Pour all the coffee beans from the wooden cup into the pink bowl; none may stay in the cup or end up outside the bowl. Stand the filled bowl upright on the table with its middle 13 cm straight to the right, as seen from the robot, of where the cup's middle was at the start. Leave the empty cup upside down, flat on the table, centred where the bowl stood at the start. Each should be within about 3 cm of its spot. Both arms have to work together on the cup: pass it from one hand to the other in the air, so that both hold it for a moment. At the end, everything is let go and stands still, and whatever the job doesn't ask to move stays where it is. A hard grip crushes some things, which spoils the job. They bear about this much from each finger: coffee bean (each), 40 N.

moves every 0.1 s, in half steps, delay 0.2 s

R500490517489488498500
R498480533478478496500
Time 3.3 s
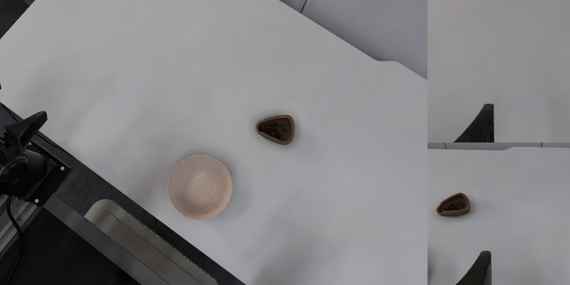C580 R540628204543551574586502449100 L417630289549554568583494445099

R498472550471468493500
R499468559471464493500
R503472568473462492500
R506472573474460494500
R509478581477458494500
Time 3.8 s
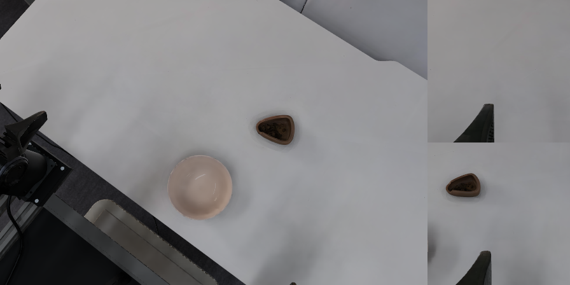C580 R540625211532563571593493464100 L417630289549554568583494445099

R511480584478458493500
R515488586481458494500
R517494588483460497500
R519502589486462497500
R521506587487464499500
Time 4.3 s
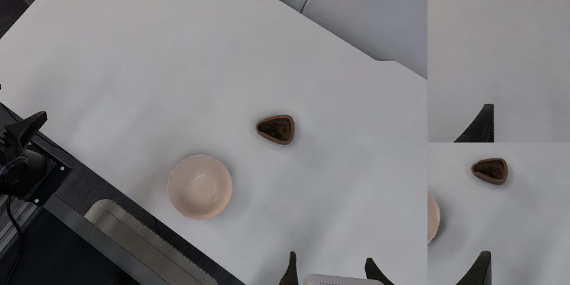C580 R542623226513576564599486496100 L417630289549554568583494445099

R521512587489466498500
R521518585492466498500
R520524583493468500500
R518528582494468502500
R519536581494470502500
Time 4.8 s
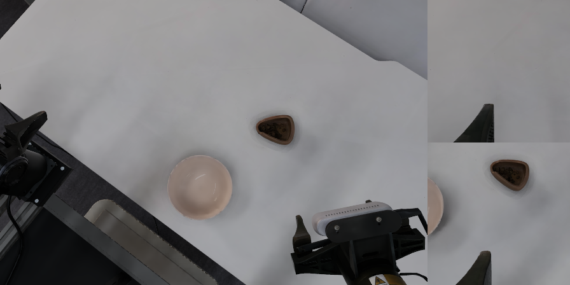C580 R545627243497583555597488522100 L417630289549554568583494445099

R517536578496470501500
R516542576498470501500
R514546573499472503500
R514550570499472503500
R513552569499474503500
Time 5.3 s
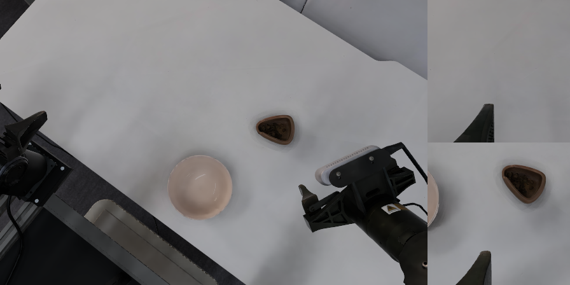C580 R548636258484587547590493544100 L417630289549554568583494445099

R512556564501476504500
R510558564501476504500
R509560559501476504500
R508562558502476503500
R504566553503478505500
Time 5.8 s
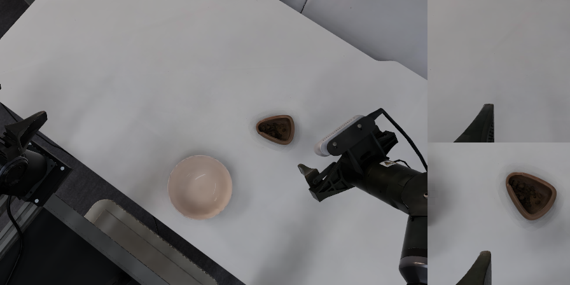C580 R551649270472587541581498559100 L417630289549554568583495445099

R503568551503478505500
R503570547503480505500
R502572545503480505500
R500546532505486504500
R499542527505488504500
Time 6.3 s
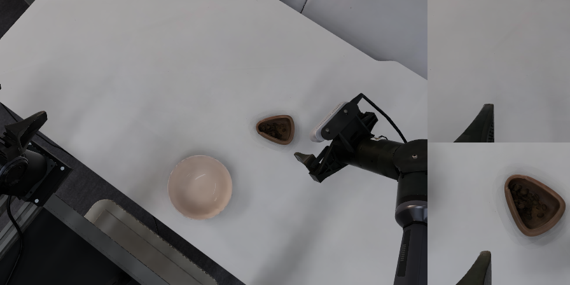C580 R551665279463586535570502571100 L417630289549554568583495445099

R500540524504490502500
R500542524504490502500
R501530519502492503500
R500524517504494502500
R499520516504494502500
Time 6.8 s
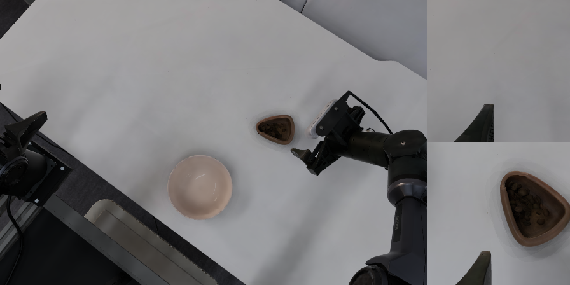C580 R552675283458585533564502576100 L417630289549554568583495445099

R497522514502494503500
R497520514
R498518511502496503500
R498516511
R498514511503496501500
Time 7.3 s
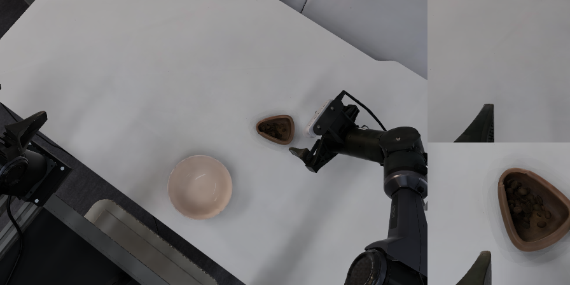C580 R551680285456584532562503579100 L417630289549554568583495445099

R498514511
R500510510
R500504510
R501500509
R500500507
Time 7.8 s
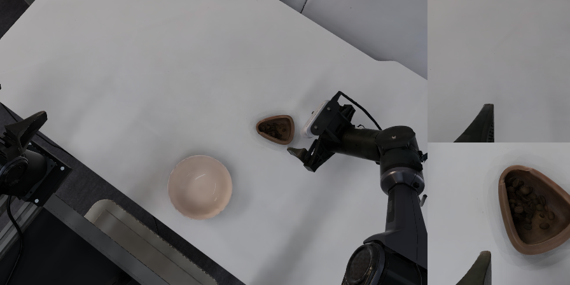C580 R551682286455584531560503580100 L417630289549554568583495445099

R500500507
R500500507
R499500506
hold
hold
hold
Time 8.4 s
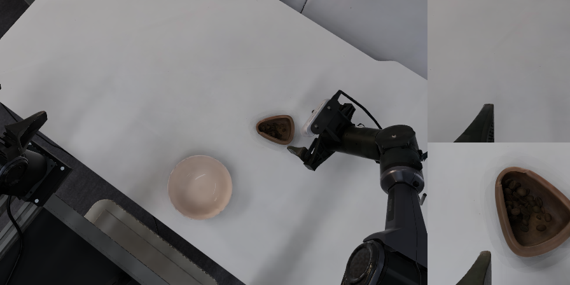C580 R551682286455583532560502580100 L417630289549554568583495445099

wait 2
R491516504
R480530509
R471544510
R467550508
R470548506
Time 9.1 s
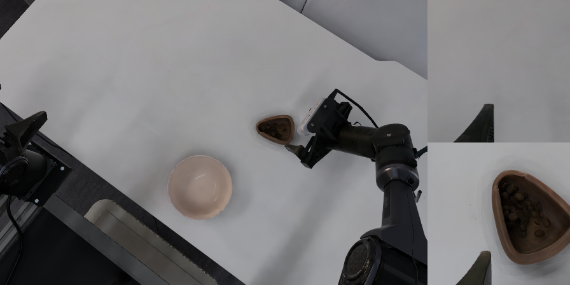C580 R549685288455583532560501580100 L417630289549554568583495445099

R475542505
R481536504
R486524500
R489520498
R489518498
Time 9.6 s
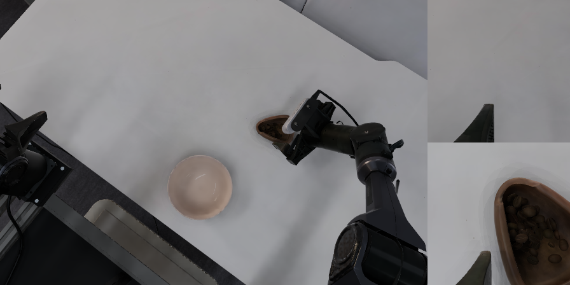C580 R544693291455583532560501580100 L417630289549554568583495445099

R489518498
R489520498
R489518498
R488518501
R492514498
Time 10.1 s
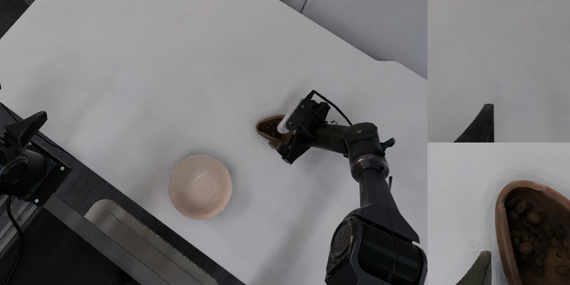C580 R543696292455583532560501580100 L417630289549554568583495445099

R493508497
R498504497
R498502497
R499502496
R499502496
R499502496
R498502497
R498502497
R498502497
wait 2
R499500498501500502460
R500500500501500502460
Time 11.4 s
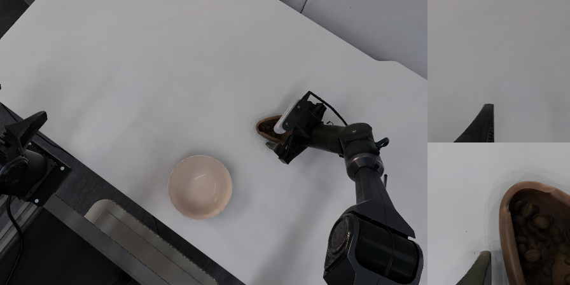C580 R541698292455583532560502580100 L417630289549554568583495445099

R500498500500500500473
R502498499500500500478
R502500499500500500478
R502500499500500500478
hold
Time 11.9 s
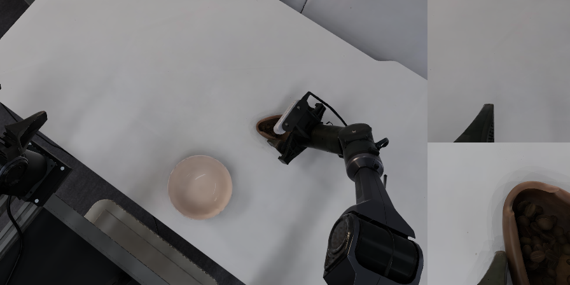C580 R541698292455583532560502580081 L417630289549554568583495445099

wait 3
R499484498498516497490 L515504504497510502500
R498466497494530492490 L531508510493520505500
R496452498493542490490 L544512511492528506500
R495440503495546486490 L550514512493530507500
R492436503495548486490 L550516509493528507500
R493434500497548485490 L553516507493528507500
R488432496497548485490 L554518502493528507500
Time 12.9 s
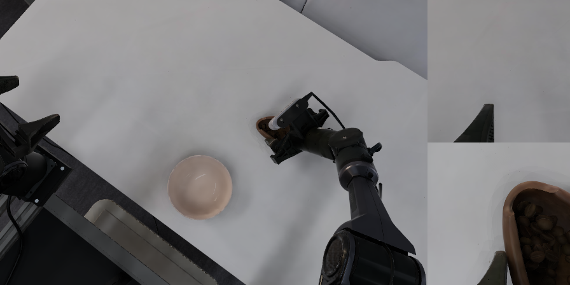C580 R540693289467587536576503564081 L424632290557560557573495432099

R484430491497548485490 L554520497496528508500
R478428486498548487490 L552522491496528508500
R473430482498548487490 L553524488496528508500
R465438478497550488490 L551524482496528508500
R460446474497550488490 L550524478497528507500
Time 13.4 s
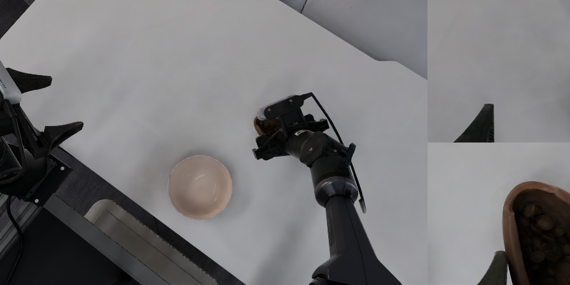C580 R535681285488592536593498536081 L434637289562566542558496419099

R454456464495550489490 L550526471497528507500
R449464457493548490490 L549526469497528507500
R448470456493548493490 L545526470497526507500
R448474456493550493490 L542526469498526508500
R448478456495550493490 L538528464498526508500
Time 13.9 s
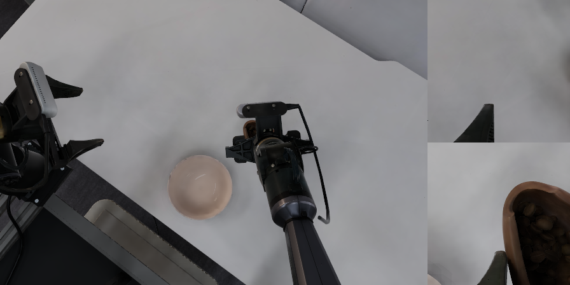C580 R526673277508595530600491503081 L444642284565571527540498409099

R447482454495550493490 L536528461497526507500
R446484457498550497490 L534530457499526506500
R446486457496550498490 L531530457500526507500
R446488460497550499490 L529530454500526507500
R445490462497550502490 L526530456500524507500
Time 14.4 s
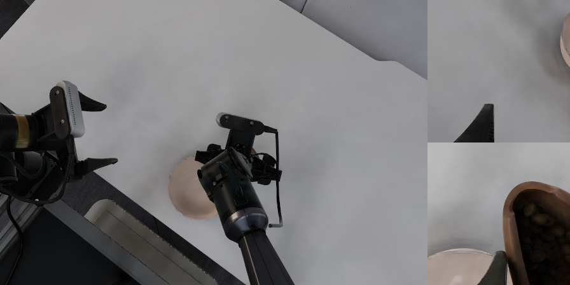C580 R513672266520596519595486470081 L450648277564575514523499403099

R444496461497550507490 L523530455499524506500
R444500461496550508490 L520530455499524506500
R463498474497534507490 L513520467499516503500
R465498478499530506490 L512518468499516503500
R466498479499528506490 L509518467499514503500
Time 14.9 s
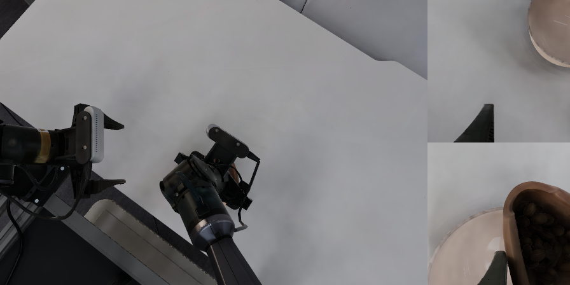C580 R502671257523597509580487441081 L455654268561579503505500400099

R464498479499530506490 L509518470501514504500
R475498485498520504490 L505514479499510503500
R480498489499518503490 L505512482499508503500
R482498491499516503490 L504512481501508502500
R480498492499516503490 L504512481499508503500
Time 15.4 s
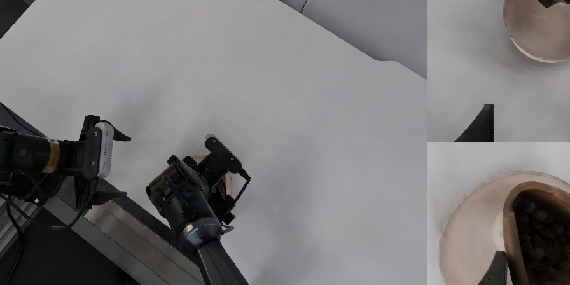C580 R497672252520598503569489428081 L456657263559580498496501400099

R482496491499514503490 L503510483498508501500
R483496492499514503490 L503510483498508501500
R483496492499512503490 L502510482498508501500
R483496492499512503490 L502510482499506503500
R487496495500508500490 L501508487
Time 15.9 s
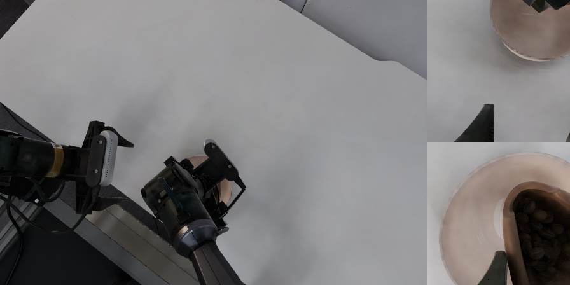C580 R494672250518598501561490422081 L456659260558581495490501400099

R492496498 L502506492
R496496501 L502502496
R497496502 L502502496
R498496504 L502502496
R498494504 L503502498
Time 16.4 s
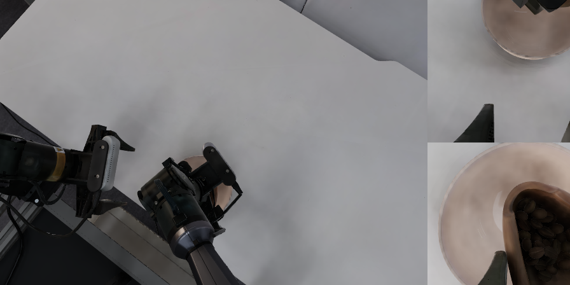C580 R492672249517599500558490419081 L456660258557582494488501401099

R499496503
hold
hold
hold
hold
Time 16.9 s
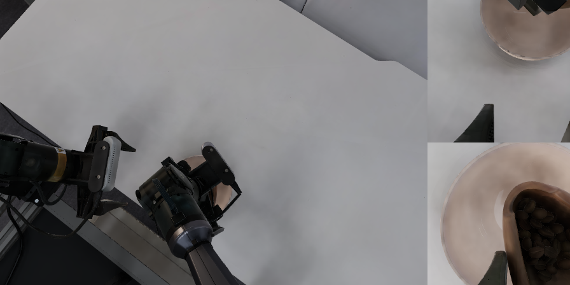C580 R492672249517599500558490419081 L456660258557582494488501401099

R496500501497514507490
R491502501493528515490
R488502501489538520490
R490504500487544521490
R489504498487544521490
R489504498486544522490
R487504499487544523490
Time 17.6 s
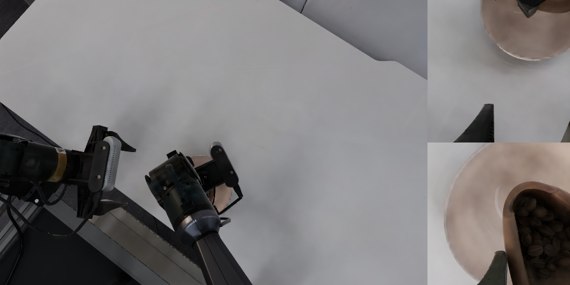C580 R490672249507599493542490410081 L457660258557582494488501401099

R486504500487544523490
R487502502486544522490
R486502505486544522490
R487502506486544522490
R487500506485544525490
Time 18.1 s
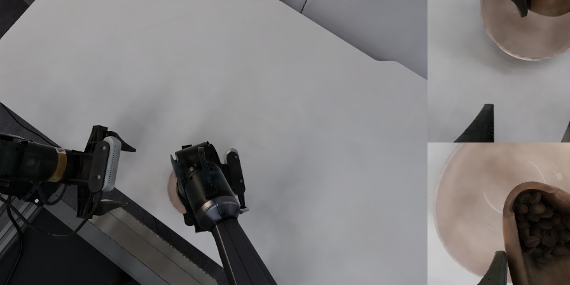C580 R488673249490598484515485402081 L457660258557582494488501401099

R487500506485542525490
R488500508486542526490
R490500507485542527490
R491500508485542527490
R492500510487540531490 L506500498508510490500
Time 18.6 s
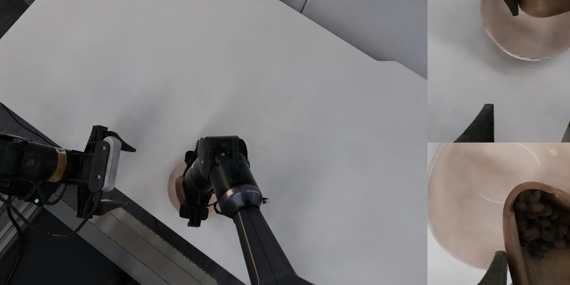C580 R485673251470593480490476404081 L457660258557582494488501401099

R493500512488538532490 L513498498516522482500
R495498511492538534490 L519498499522530475500
R496498512494536533490 L522496500525534473500
R499496513498536536490 L524496500527534472500
R500494514500536536490 L526496499529534471500
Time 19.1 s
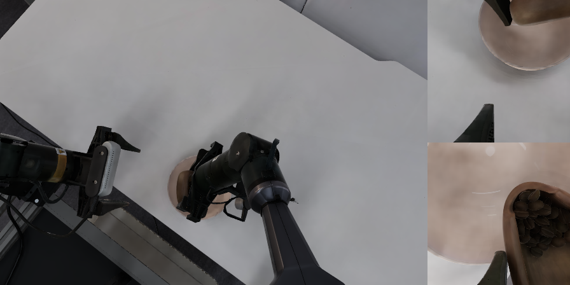C580 R484672252447583482471462412081 L458660258564577493479509403099

R503494512506536537490 L529496500530536472500
R506492513508536536490 L530494499528536474500
R508488512514536534490 L532494497525538473500
R508484512520538533490 L533494495521540474500
R508484509522536529490 L532496490516540477500
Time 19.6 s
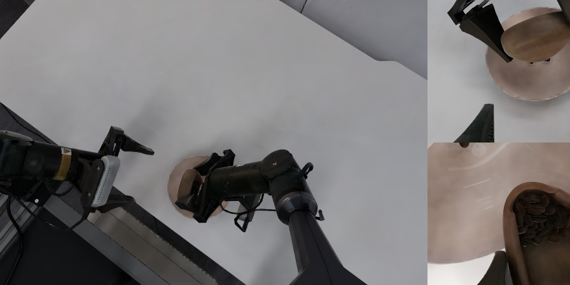C580 R485672253426567496462453420081 L464660258576565490461533414099

R510486508521532524490 L528498488509536482500
R510488508520526518490 L523496491506530484500
R509490506512518511490 L516494492504522488500
R508490504511516509490 L515492494502520489500
R506488501512516511490 L519492496499518488500
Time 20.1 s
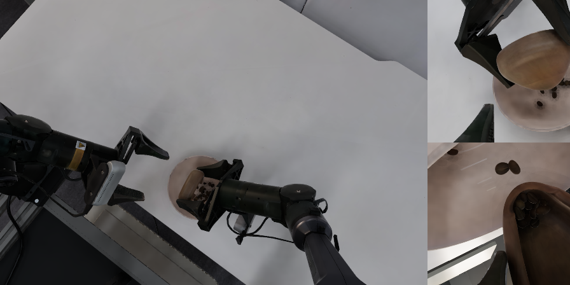C580 R486670253417552519455455423081 L469660257580556477447546428099

R506488498513518513490 L522492497497520488500
R504486499515518514490 L521492495497522488500
R504486499511516512490 L517492496498518489500
R503488501507510510490 L509494496498512494500
R503490501502506506490 L505496497501506497500
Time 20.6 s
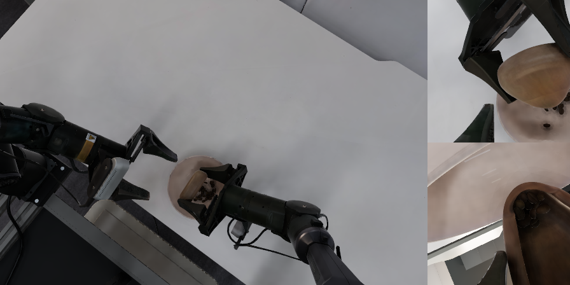C580 R487669253416545530450458424081 L473660257580550466442548434099

R502492499501504504490 L503496498
R502494499
R502494499
R502496499
R502496499
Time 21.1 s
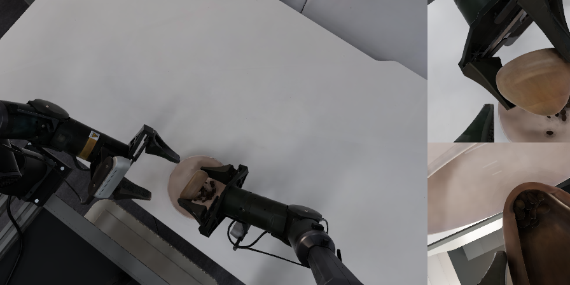C580 R487669254416542533449459424081 L474659257580549464441549436099

hold
hold
hold
hold
hold
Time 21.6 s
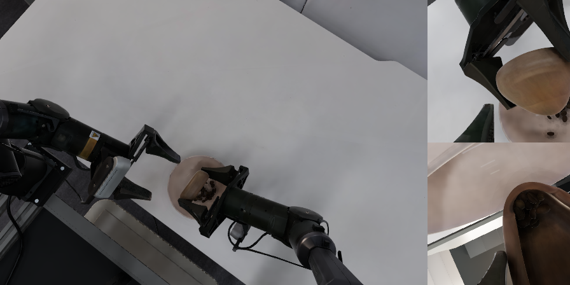C580 R487668253416542534449458425081 L474659257579548463441549436099

hold
L516508499497504495500
L534516496494506492500
L546520493492508488500
L550518492491506487500
L536510492493504490500
L531508489494502492500
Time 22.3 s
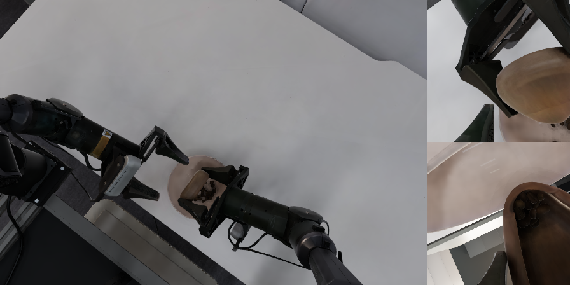C580 R487668254416542534449458425081 L479663256579546459440548437099

L530510487495502493500
L531510486495502493500
L523506491498502494500
L519504492
L516504492
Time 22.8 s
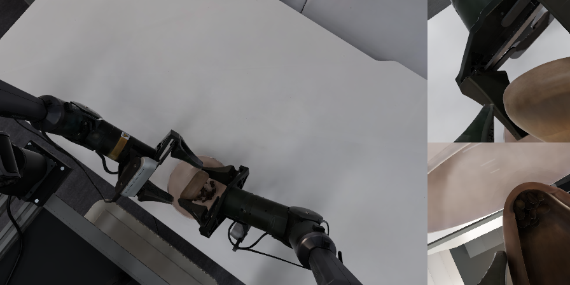C580 R487668254416542534449458425081 L485665254580541456440548436099

L518506490
L518506490
L518504490
L518504490
L512504492
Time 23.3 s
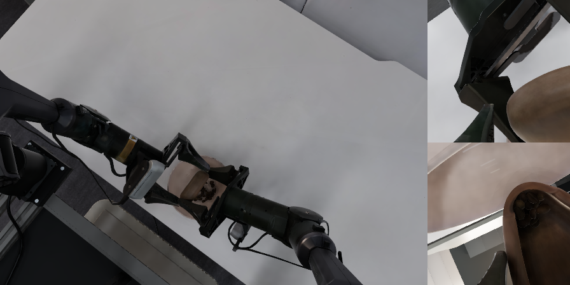C580 R487668254416542534449458425081 L488667253580541456440549437099

L507502495
L502500496
L502500496
L502500496
hold
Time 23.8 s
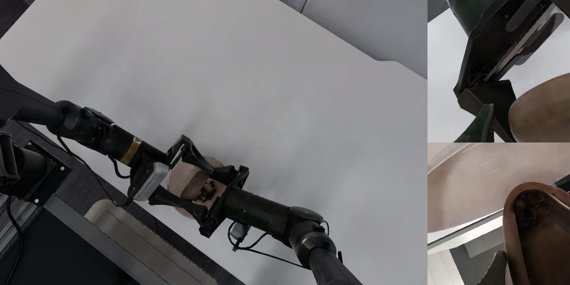C580 R487668254416542534449458425081 L490667252580541456440549437099

L502498499498500497460
L502500499499500498460
L500500500499500498460
L500500500500500500464
L500500500500500500464
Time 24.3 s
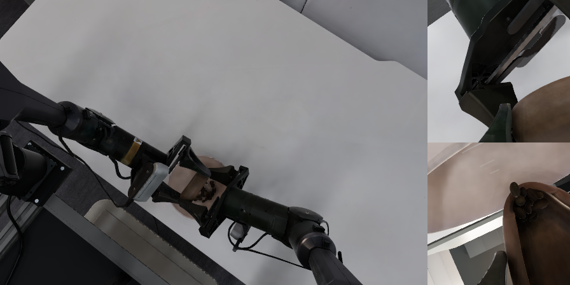C580 R487668253416542534449458425081 L490667252580540456441549436078

L500500500500500500464
hold
hold
hold
hold
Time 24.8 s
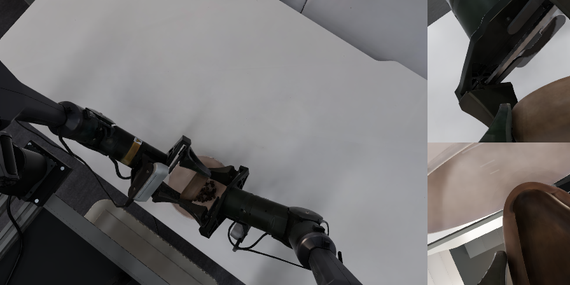C580 R487668253416542534449458425081 L490667252580539456441549436078

hold
hold
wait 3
R498500501500500500520
R498500501500500500520
R498500501500500500515
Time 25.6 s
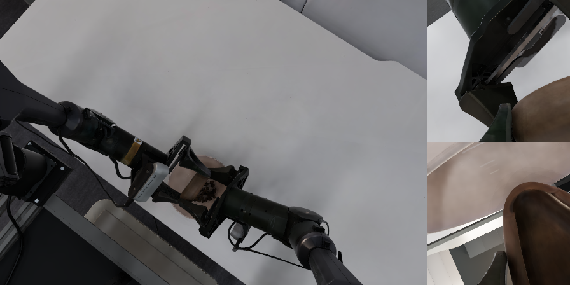C580 R487668253416542534449458425083 L490667252580539456441549436078

hold
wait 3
R523498491499510498500
R544492482497520499500
R558492475494528499500 L504504499513498508490
R560492471493530500500 L509508499527494518490
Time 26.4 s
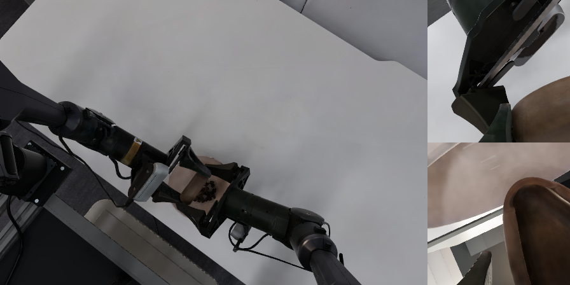C580 R489667253417541537447458426099 L490667252580539456441549436078

R562494470495528496500 L514510503535490527490
R562496470495526493500 L517508508535484530490
R558502468498512482500 L517510510531480535490
R554506466498500472500 L516510509529478536490
R551512465498492465500 L514508510523474537490
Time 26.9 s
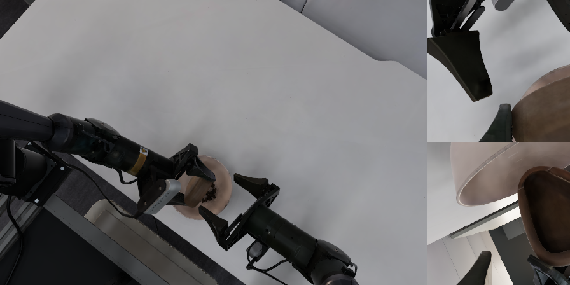C580 R502663249427543553432459439099 L492670251575558468435552445078

R551514468497490461500 L514506510520472537490
R551512472499488460500 L512506511516468538490
R554512476499490460500 L510506510514468539490
R552512477496490459500 L507510510511466541490
R552514477496490459500 L504512509509466542490
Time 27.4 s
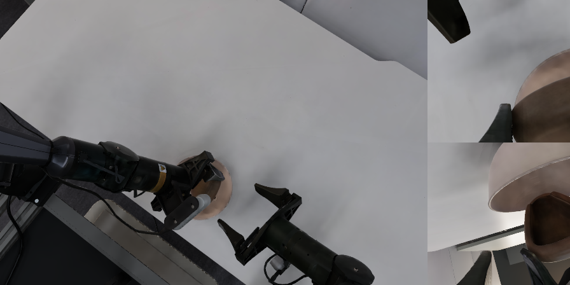C580 R512663244435557550428476435099 L496671252561579491432546442078

R552514477496490459500 L501512509508468540490
R554514476496490459500 L500510507505466540490
R551512472495490457500 L500510507504466541490
R550512471495490457500 L500508507502464542490
R534512472496486462500 L497508507501464540490
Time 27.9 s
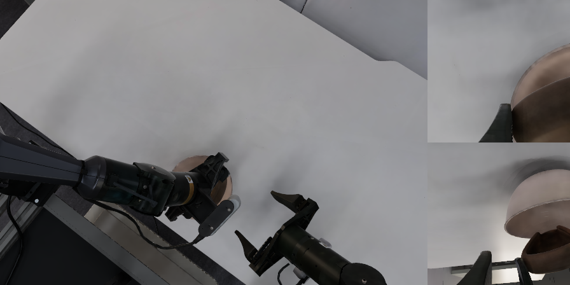C580 R520664239448573545430495429099 L499674253538592507436532430078

R518514473495480465500 L495506506499464542490
R499514484496470469500 L496506508498466540490
R486514490495464472500 L496506508497466541490
R482514498496460473500 L476492519498476528490
R483514504498460472500 L459476528500484517490
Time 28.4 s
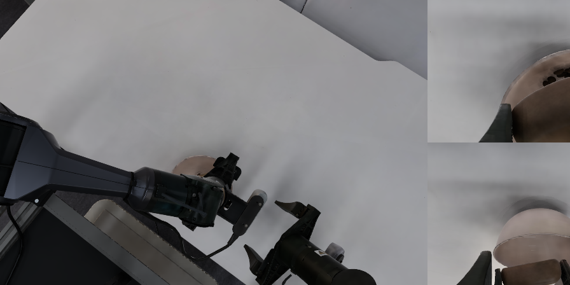C580 R523666233459584536443507418099 L501676253510599513447516416078

R483514507500458471500 L438476537501492509490
R484516508501458473500 L427476542501496504490
R482516510501458473500 L420486545
R482516512502458474500 L422494546
R480516514502458474500 L426500544
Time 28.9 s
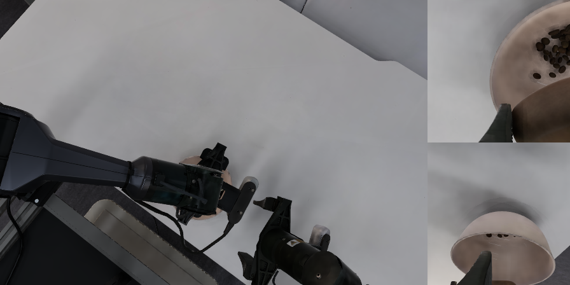C580 R516668232464591522472512405099 L492674257498599512453510412078

R480516514504458473500 L424502542
R480516516506458474500 L424504542
R478516517509458474500 L426506544
R476516519510458476500 L426508544
R477514520510460476500 L432508542
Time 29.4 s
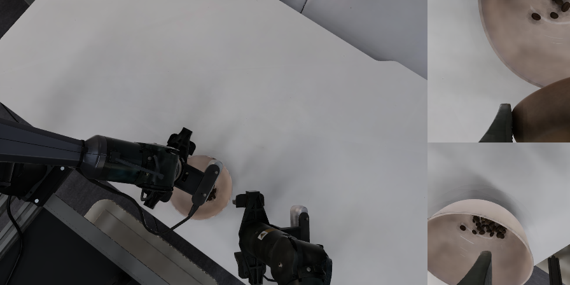C580 R511670232473595513505515401099 L476674264498599511454509411078

R485510520509472482500 L451504531
R486508519509476484500 L459504528
R486508519508478487500 L463502528
R488508518509480489500 L462502526
R488508518509482492500 L466502525
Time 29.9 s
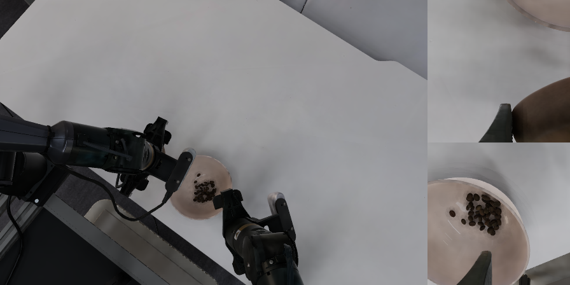C580 R506672233482598511530516406099 L464676270499599510455508411078

R490508517509484492500 L471502522
R494506516507490493500 L482500517
R492506517507488493500 L489498512
R488506518509484492500 L493496512
R485508517510480490500 L492498510
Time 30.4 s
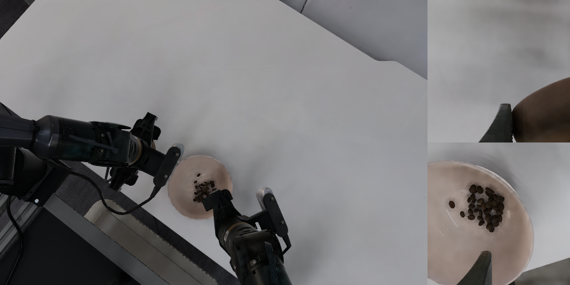C580 R504673234486598511540516410099 L460677272499599510455509411078

R484508518510480490500 L492498510
R486506519509482492500 L494498509
R491506518507488495500 L496498505
R494504516505494497500 L497498502
R496504515506496498500
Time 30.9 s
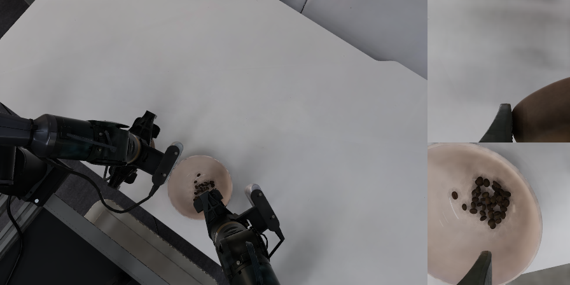C580 R502674235489599513551516415099 L459677273500599511454510412078

R497502514506496498500
R497502514504496499500
R498504511
R497502509
R498500508
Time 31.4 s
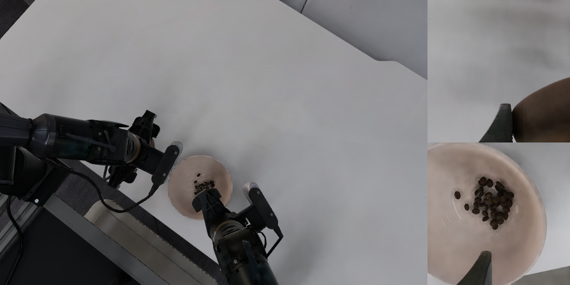C580 R502674236490599513552517416099 L459677273500599511454510412078

R499500503
hold
hold
hold
R498520504500500500460
R497538509500500500460
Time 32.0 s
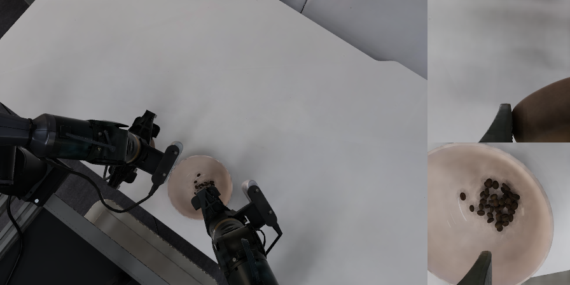C580 R502674237490598515553518417099 L459677273500599511454510412078

R497548509500500500460
R499548506500500500475
R499540503499502498489
R502526499
R503522498
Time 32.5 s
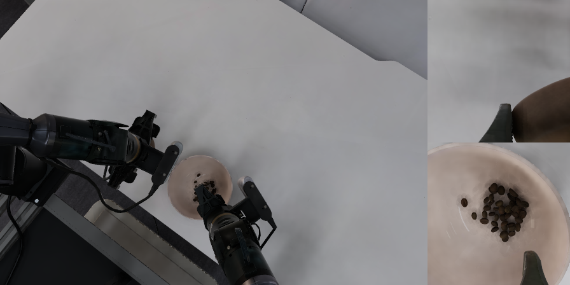C580 R500681239490598516554519418042 L459677273500599511454510412078

R502522496
R501524494
R501522494
R501522494
R501522494
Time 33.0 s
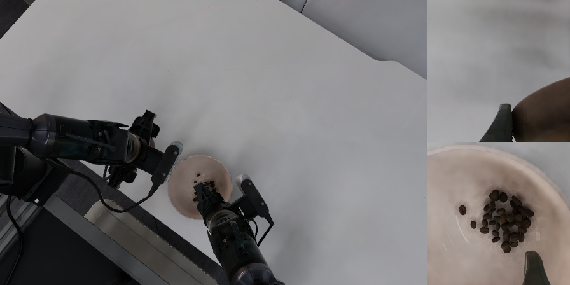C580 R500685240490598516554519418041 L459677273500599511454510412078

R503516493
R504510492
R503506491
R503506491
R505506489
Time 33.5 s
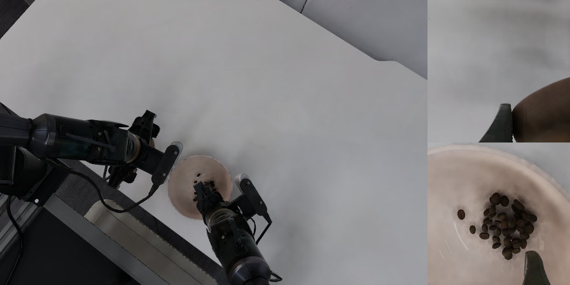C580 R500688241490598516554519418041 L459677273500599511454510412078

R505506489
R504504492
R502502496
hold
hold
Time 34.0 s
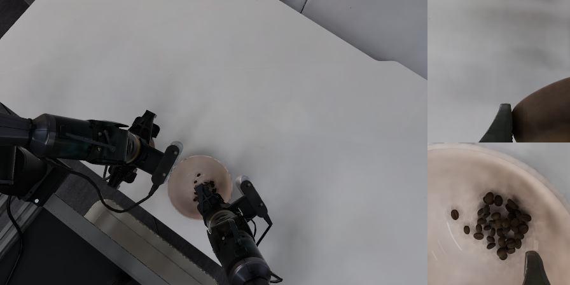C580 R500688240490598515553518417041 L459677273500599511454510412078

R500500500500500500460
R500500500500500500460
R500500500500500500475
R500500500500500500495
hold
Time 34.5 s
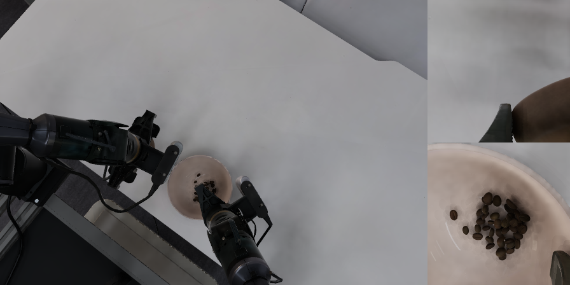C580 R500688240490598515553518417005 L459677273500599511454510412078

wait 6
R517478503500504500497
R534456508500510500497
R557450512500518500497
R567452520501522502497
R573462525502524503497
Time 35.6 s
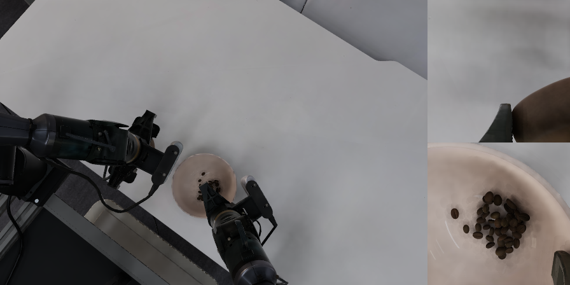C580 R504686240492598515550517415004 L459677273500599511454510412078

R576468530504524502497
R578474529504524502497
R579478531504526502497
R579482531504526502497
R579484531504526502497
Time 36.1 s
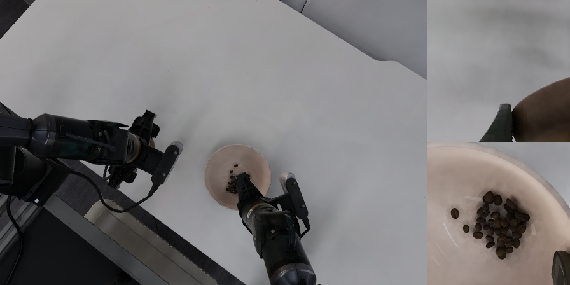C580 R520681244494599516534517407004 L459677273500599511454510412078

R580488528503524501497
R581492527503524501497
R581494527501524502497
R581496527501526502497
R580498528503526501498
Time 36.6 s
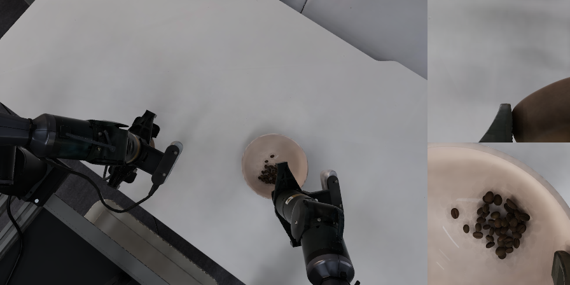C580 R537680248497598518516518403004 L459677273500599511454510412078

R580500528503526501497
R553498522503516501498
R547500519503514501498
R546504517501514502498
R547506519501514502498
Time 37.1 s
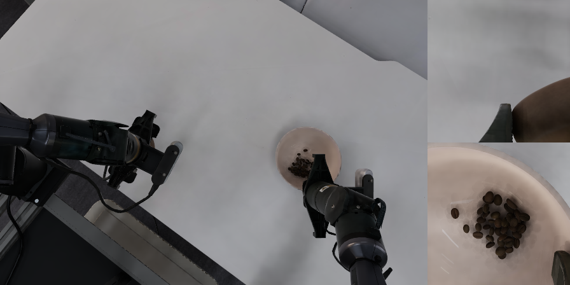C580 R552682252500598518499518402004 L459677273500599511454510412078

R533502516503510501498
R523504516503508501498
R519508514503506501497
R519510514504506499498
R518506516506506498498
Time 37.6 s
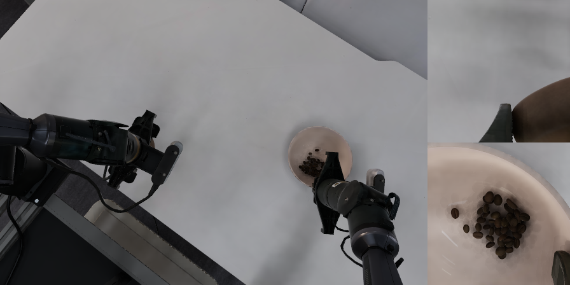C580 R558685253501599516492516402004 L459677273500599511454510412078

R518504519506506498498
R517506518506506498498
R516508516504506499498
R513510513
R510506508
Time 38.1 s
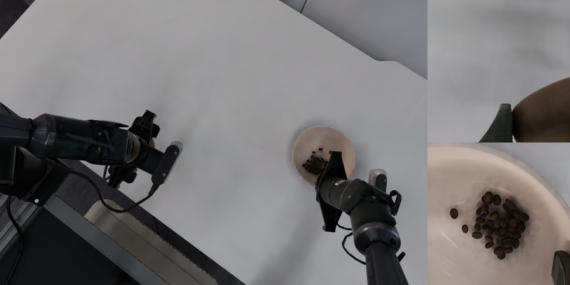C580 R561688254502599517490517402004 L459677273500599511454510412078

R505504504
R504506502
R504506502
R504504502
R504504502
R501504502
R501504502
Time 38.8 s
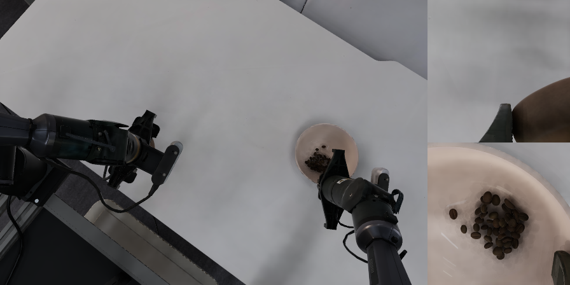C580 R562688255502598518488518402004 L459677273500599511454510412078

R500504500
R499504498
R499504498
R499504498
R499504498498500501531 L511504495498484501490
R499504498498500501531 L520508491496468505490
R499500498500500500521 L530510487495456506490
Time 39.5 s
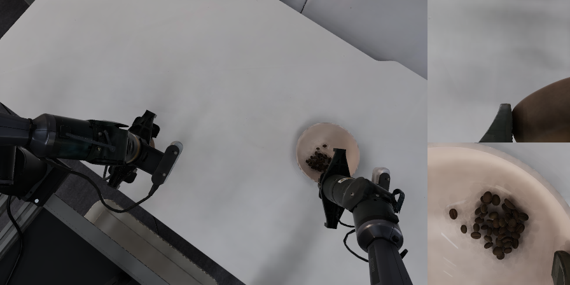C580 R562689255502598518487518402008 L459677273500599511454510412078

R499492503 L535512484493450507490
R500470500 L534512479493448507490
R499450496 L534512479491448508490
R498434489 L534514479491448508490
R497430485 L535514476491448508490
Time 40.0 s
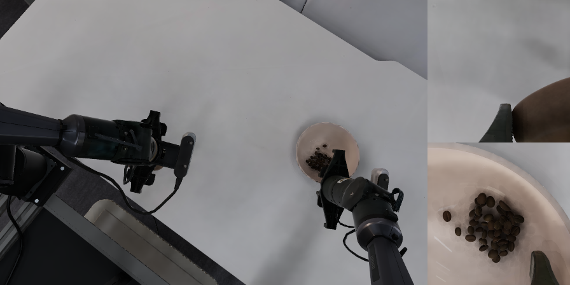C580 R562689255502598518487518402034 L465678272492599508480506402078

R497430485 L535514476493448507490
R498430487 L536514478493448507490
R500428486 L537514477491448508490
R500428486 L537516477491448508490
R500450490 L539516476491448508490
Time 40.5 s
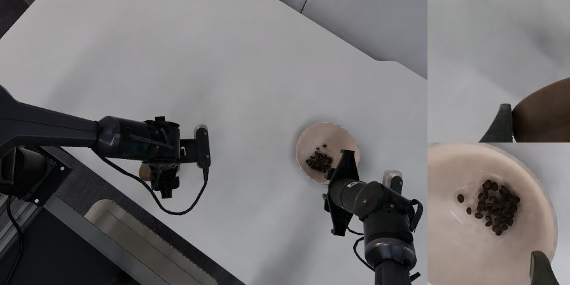C580 R562676253501598518487518403034 L472681268486599501514503401078

R501470494 L540516477491450508490
R502486496 L544518475492450510490
R503488498 L545520474492448510490
R504488499 L544524475491448508490
R504488499 L542526473491448508490
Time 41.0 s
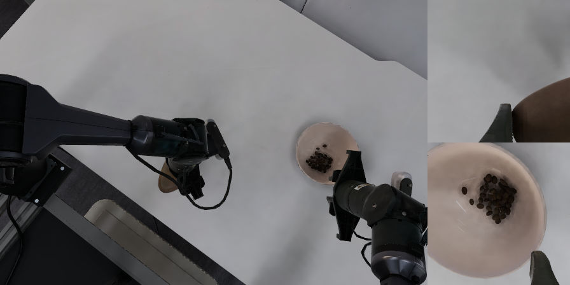C580 R561670252501598518487518402034 L480685264482598491545500411078

R504490499 L539534476491450508490
R503494501 L536538478493454507490
L526532482495464506490
L521530488495472503490
L519528492496478501490
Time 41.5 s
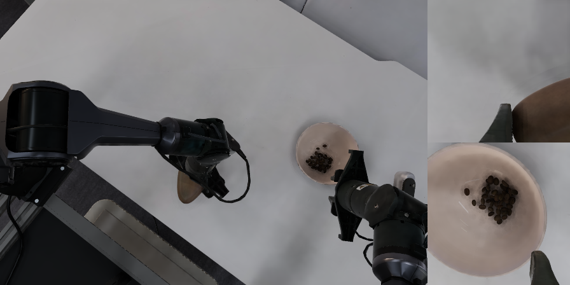C580 R562668252502598518487518403034 L487691260480596481571501430078

L517526493497480499490
L515524494497484499490
L514522495497484499490
L514520495497486499490
L514520495499486498490
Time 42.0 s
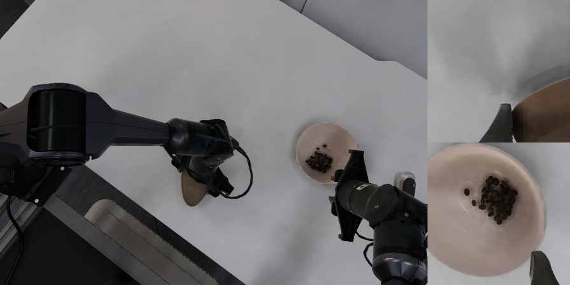C580 R562668252502598518487518403034 L488696259480595478579502439078

L514518495499488498490
L514512495499490498490
L512508497499492498490
L511504498499494498490
L511504498499494498490
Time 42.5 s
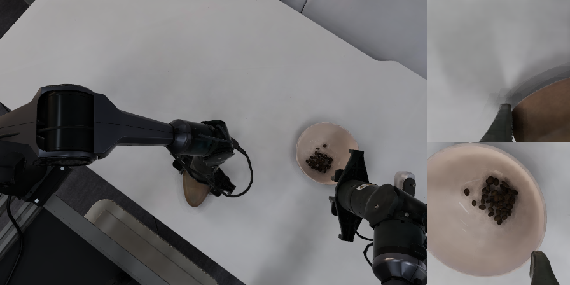C580 R562668252502598518487518403034 L489699259481595477582503443078

L509504496499494498490
L509504496
L506504498
L504504499
L503504501
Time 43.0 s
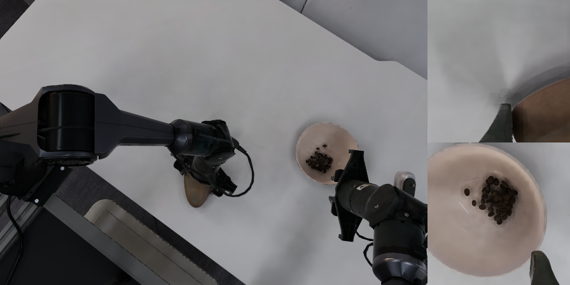C580 R562668252502598518487518403034 L490699259481595476583502444078

hold
hold
hold
L498502501500500500520
L498502501500500500520
L498502501500500500515
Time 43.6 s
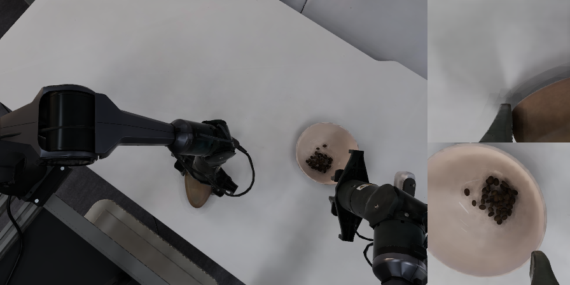C580 R562668252502598518487518403034 L490699259482595476583502445079

L497496499
L496496498
L496496498
L497496499
L496470501499500496500
L494442502499500491500
L488422508501500487500
L486416512500498486500
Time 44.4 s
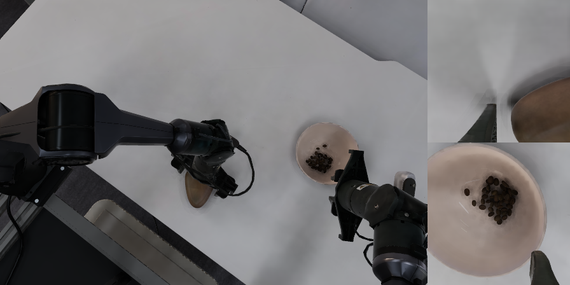C580 R562668252502598518487518403034 L490698259484596476584501446096

L472424519499494488500
L461432524502492492500
L471456518501494494500
L486478507
L495492503
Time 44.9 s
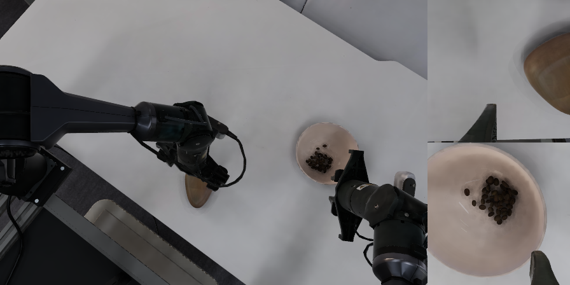C580 R562668252502598518487518403034 L486683263493597476586493450096

hold
hold
hold
hold
hold
hold
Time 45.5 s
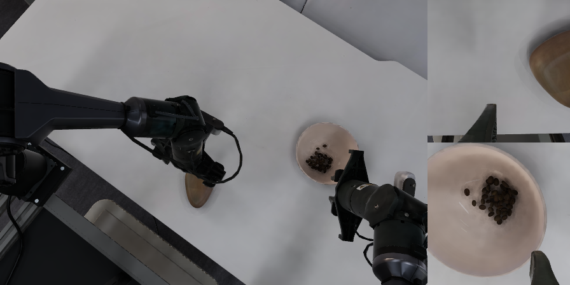C580 R562668252502598518487518403034 L485681263494597476587493450096

hold
hold
hold
hold
hold
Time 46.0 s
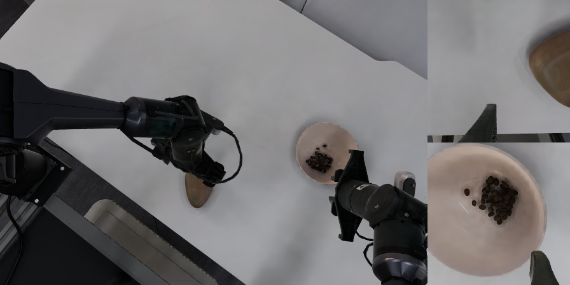C580 R562668252502598518487518403034 L485681263494597476587493450096

hold
hold
hold
hold
hold
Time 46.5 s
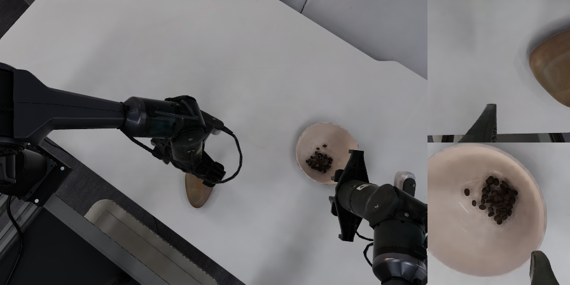C580 R562668252502598518487518403034 L485681263494597476587493450096

hold
hold
hold
hold
hold
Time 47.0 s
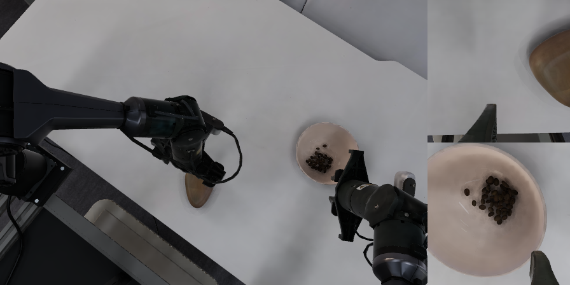C580 R562668252502598518487518403034 L485681263494597476587493450096

done
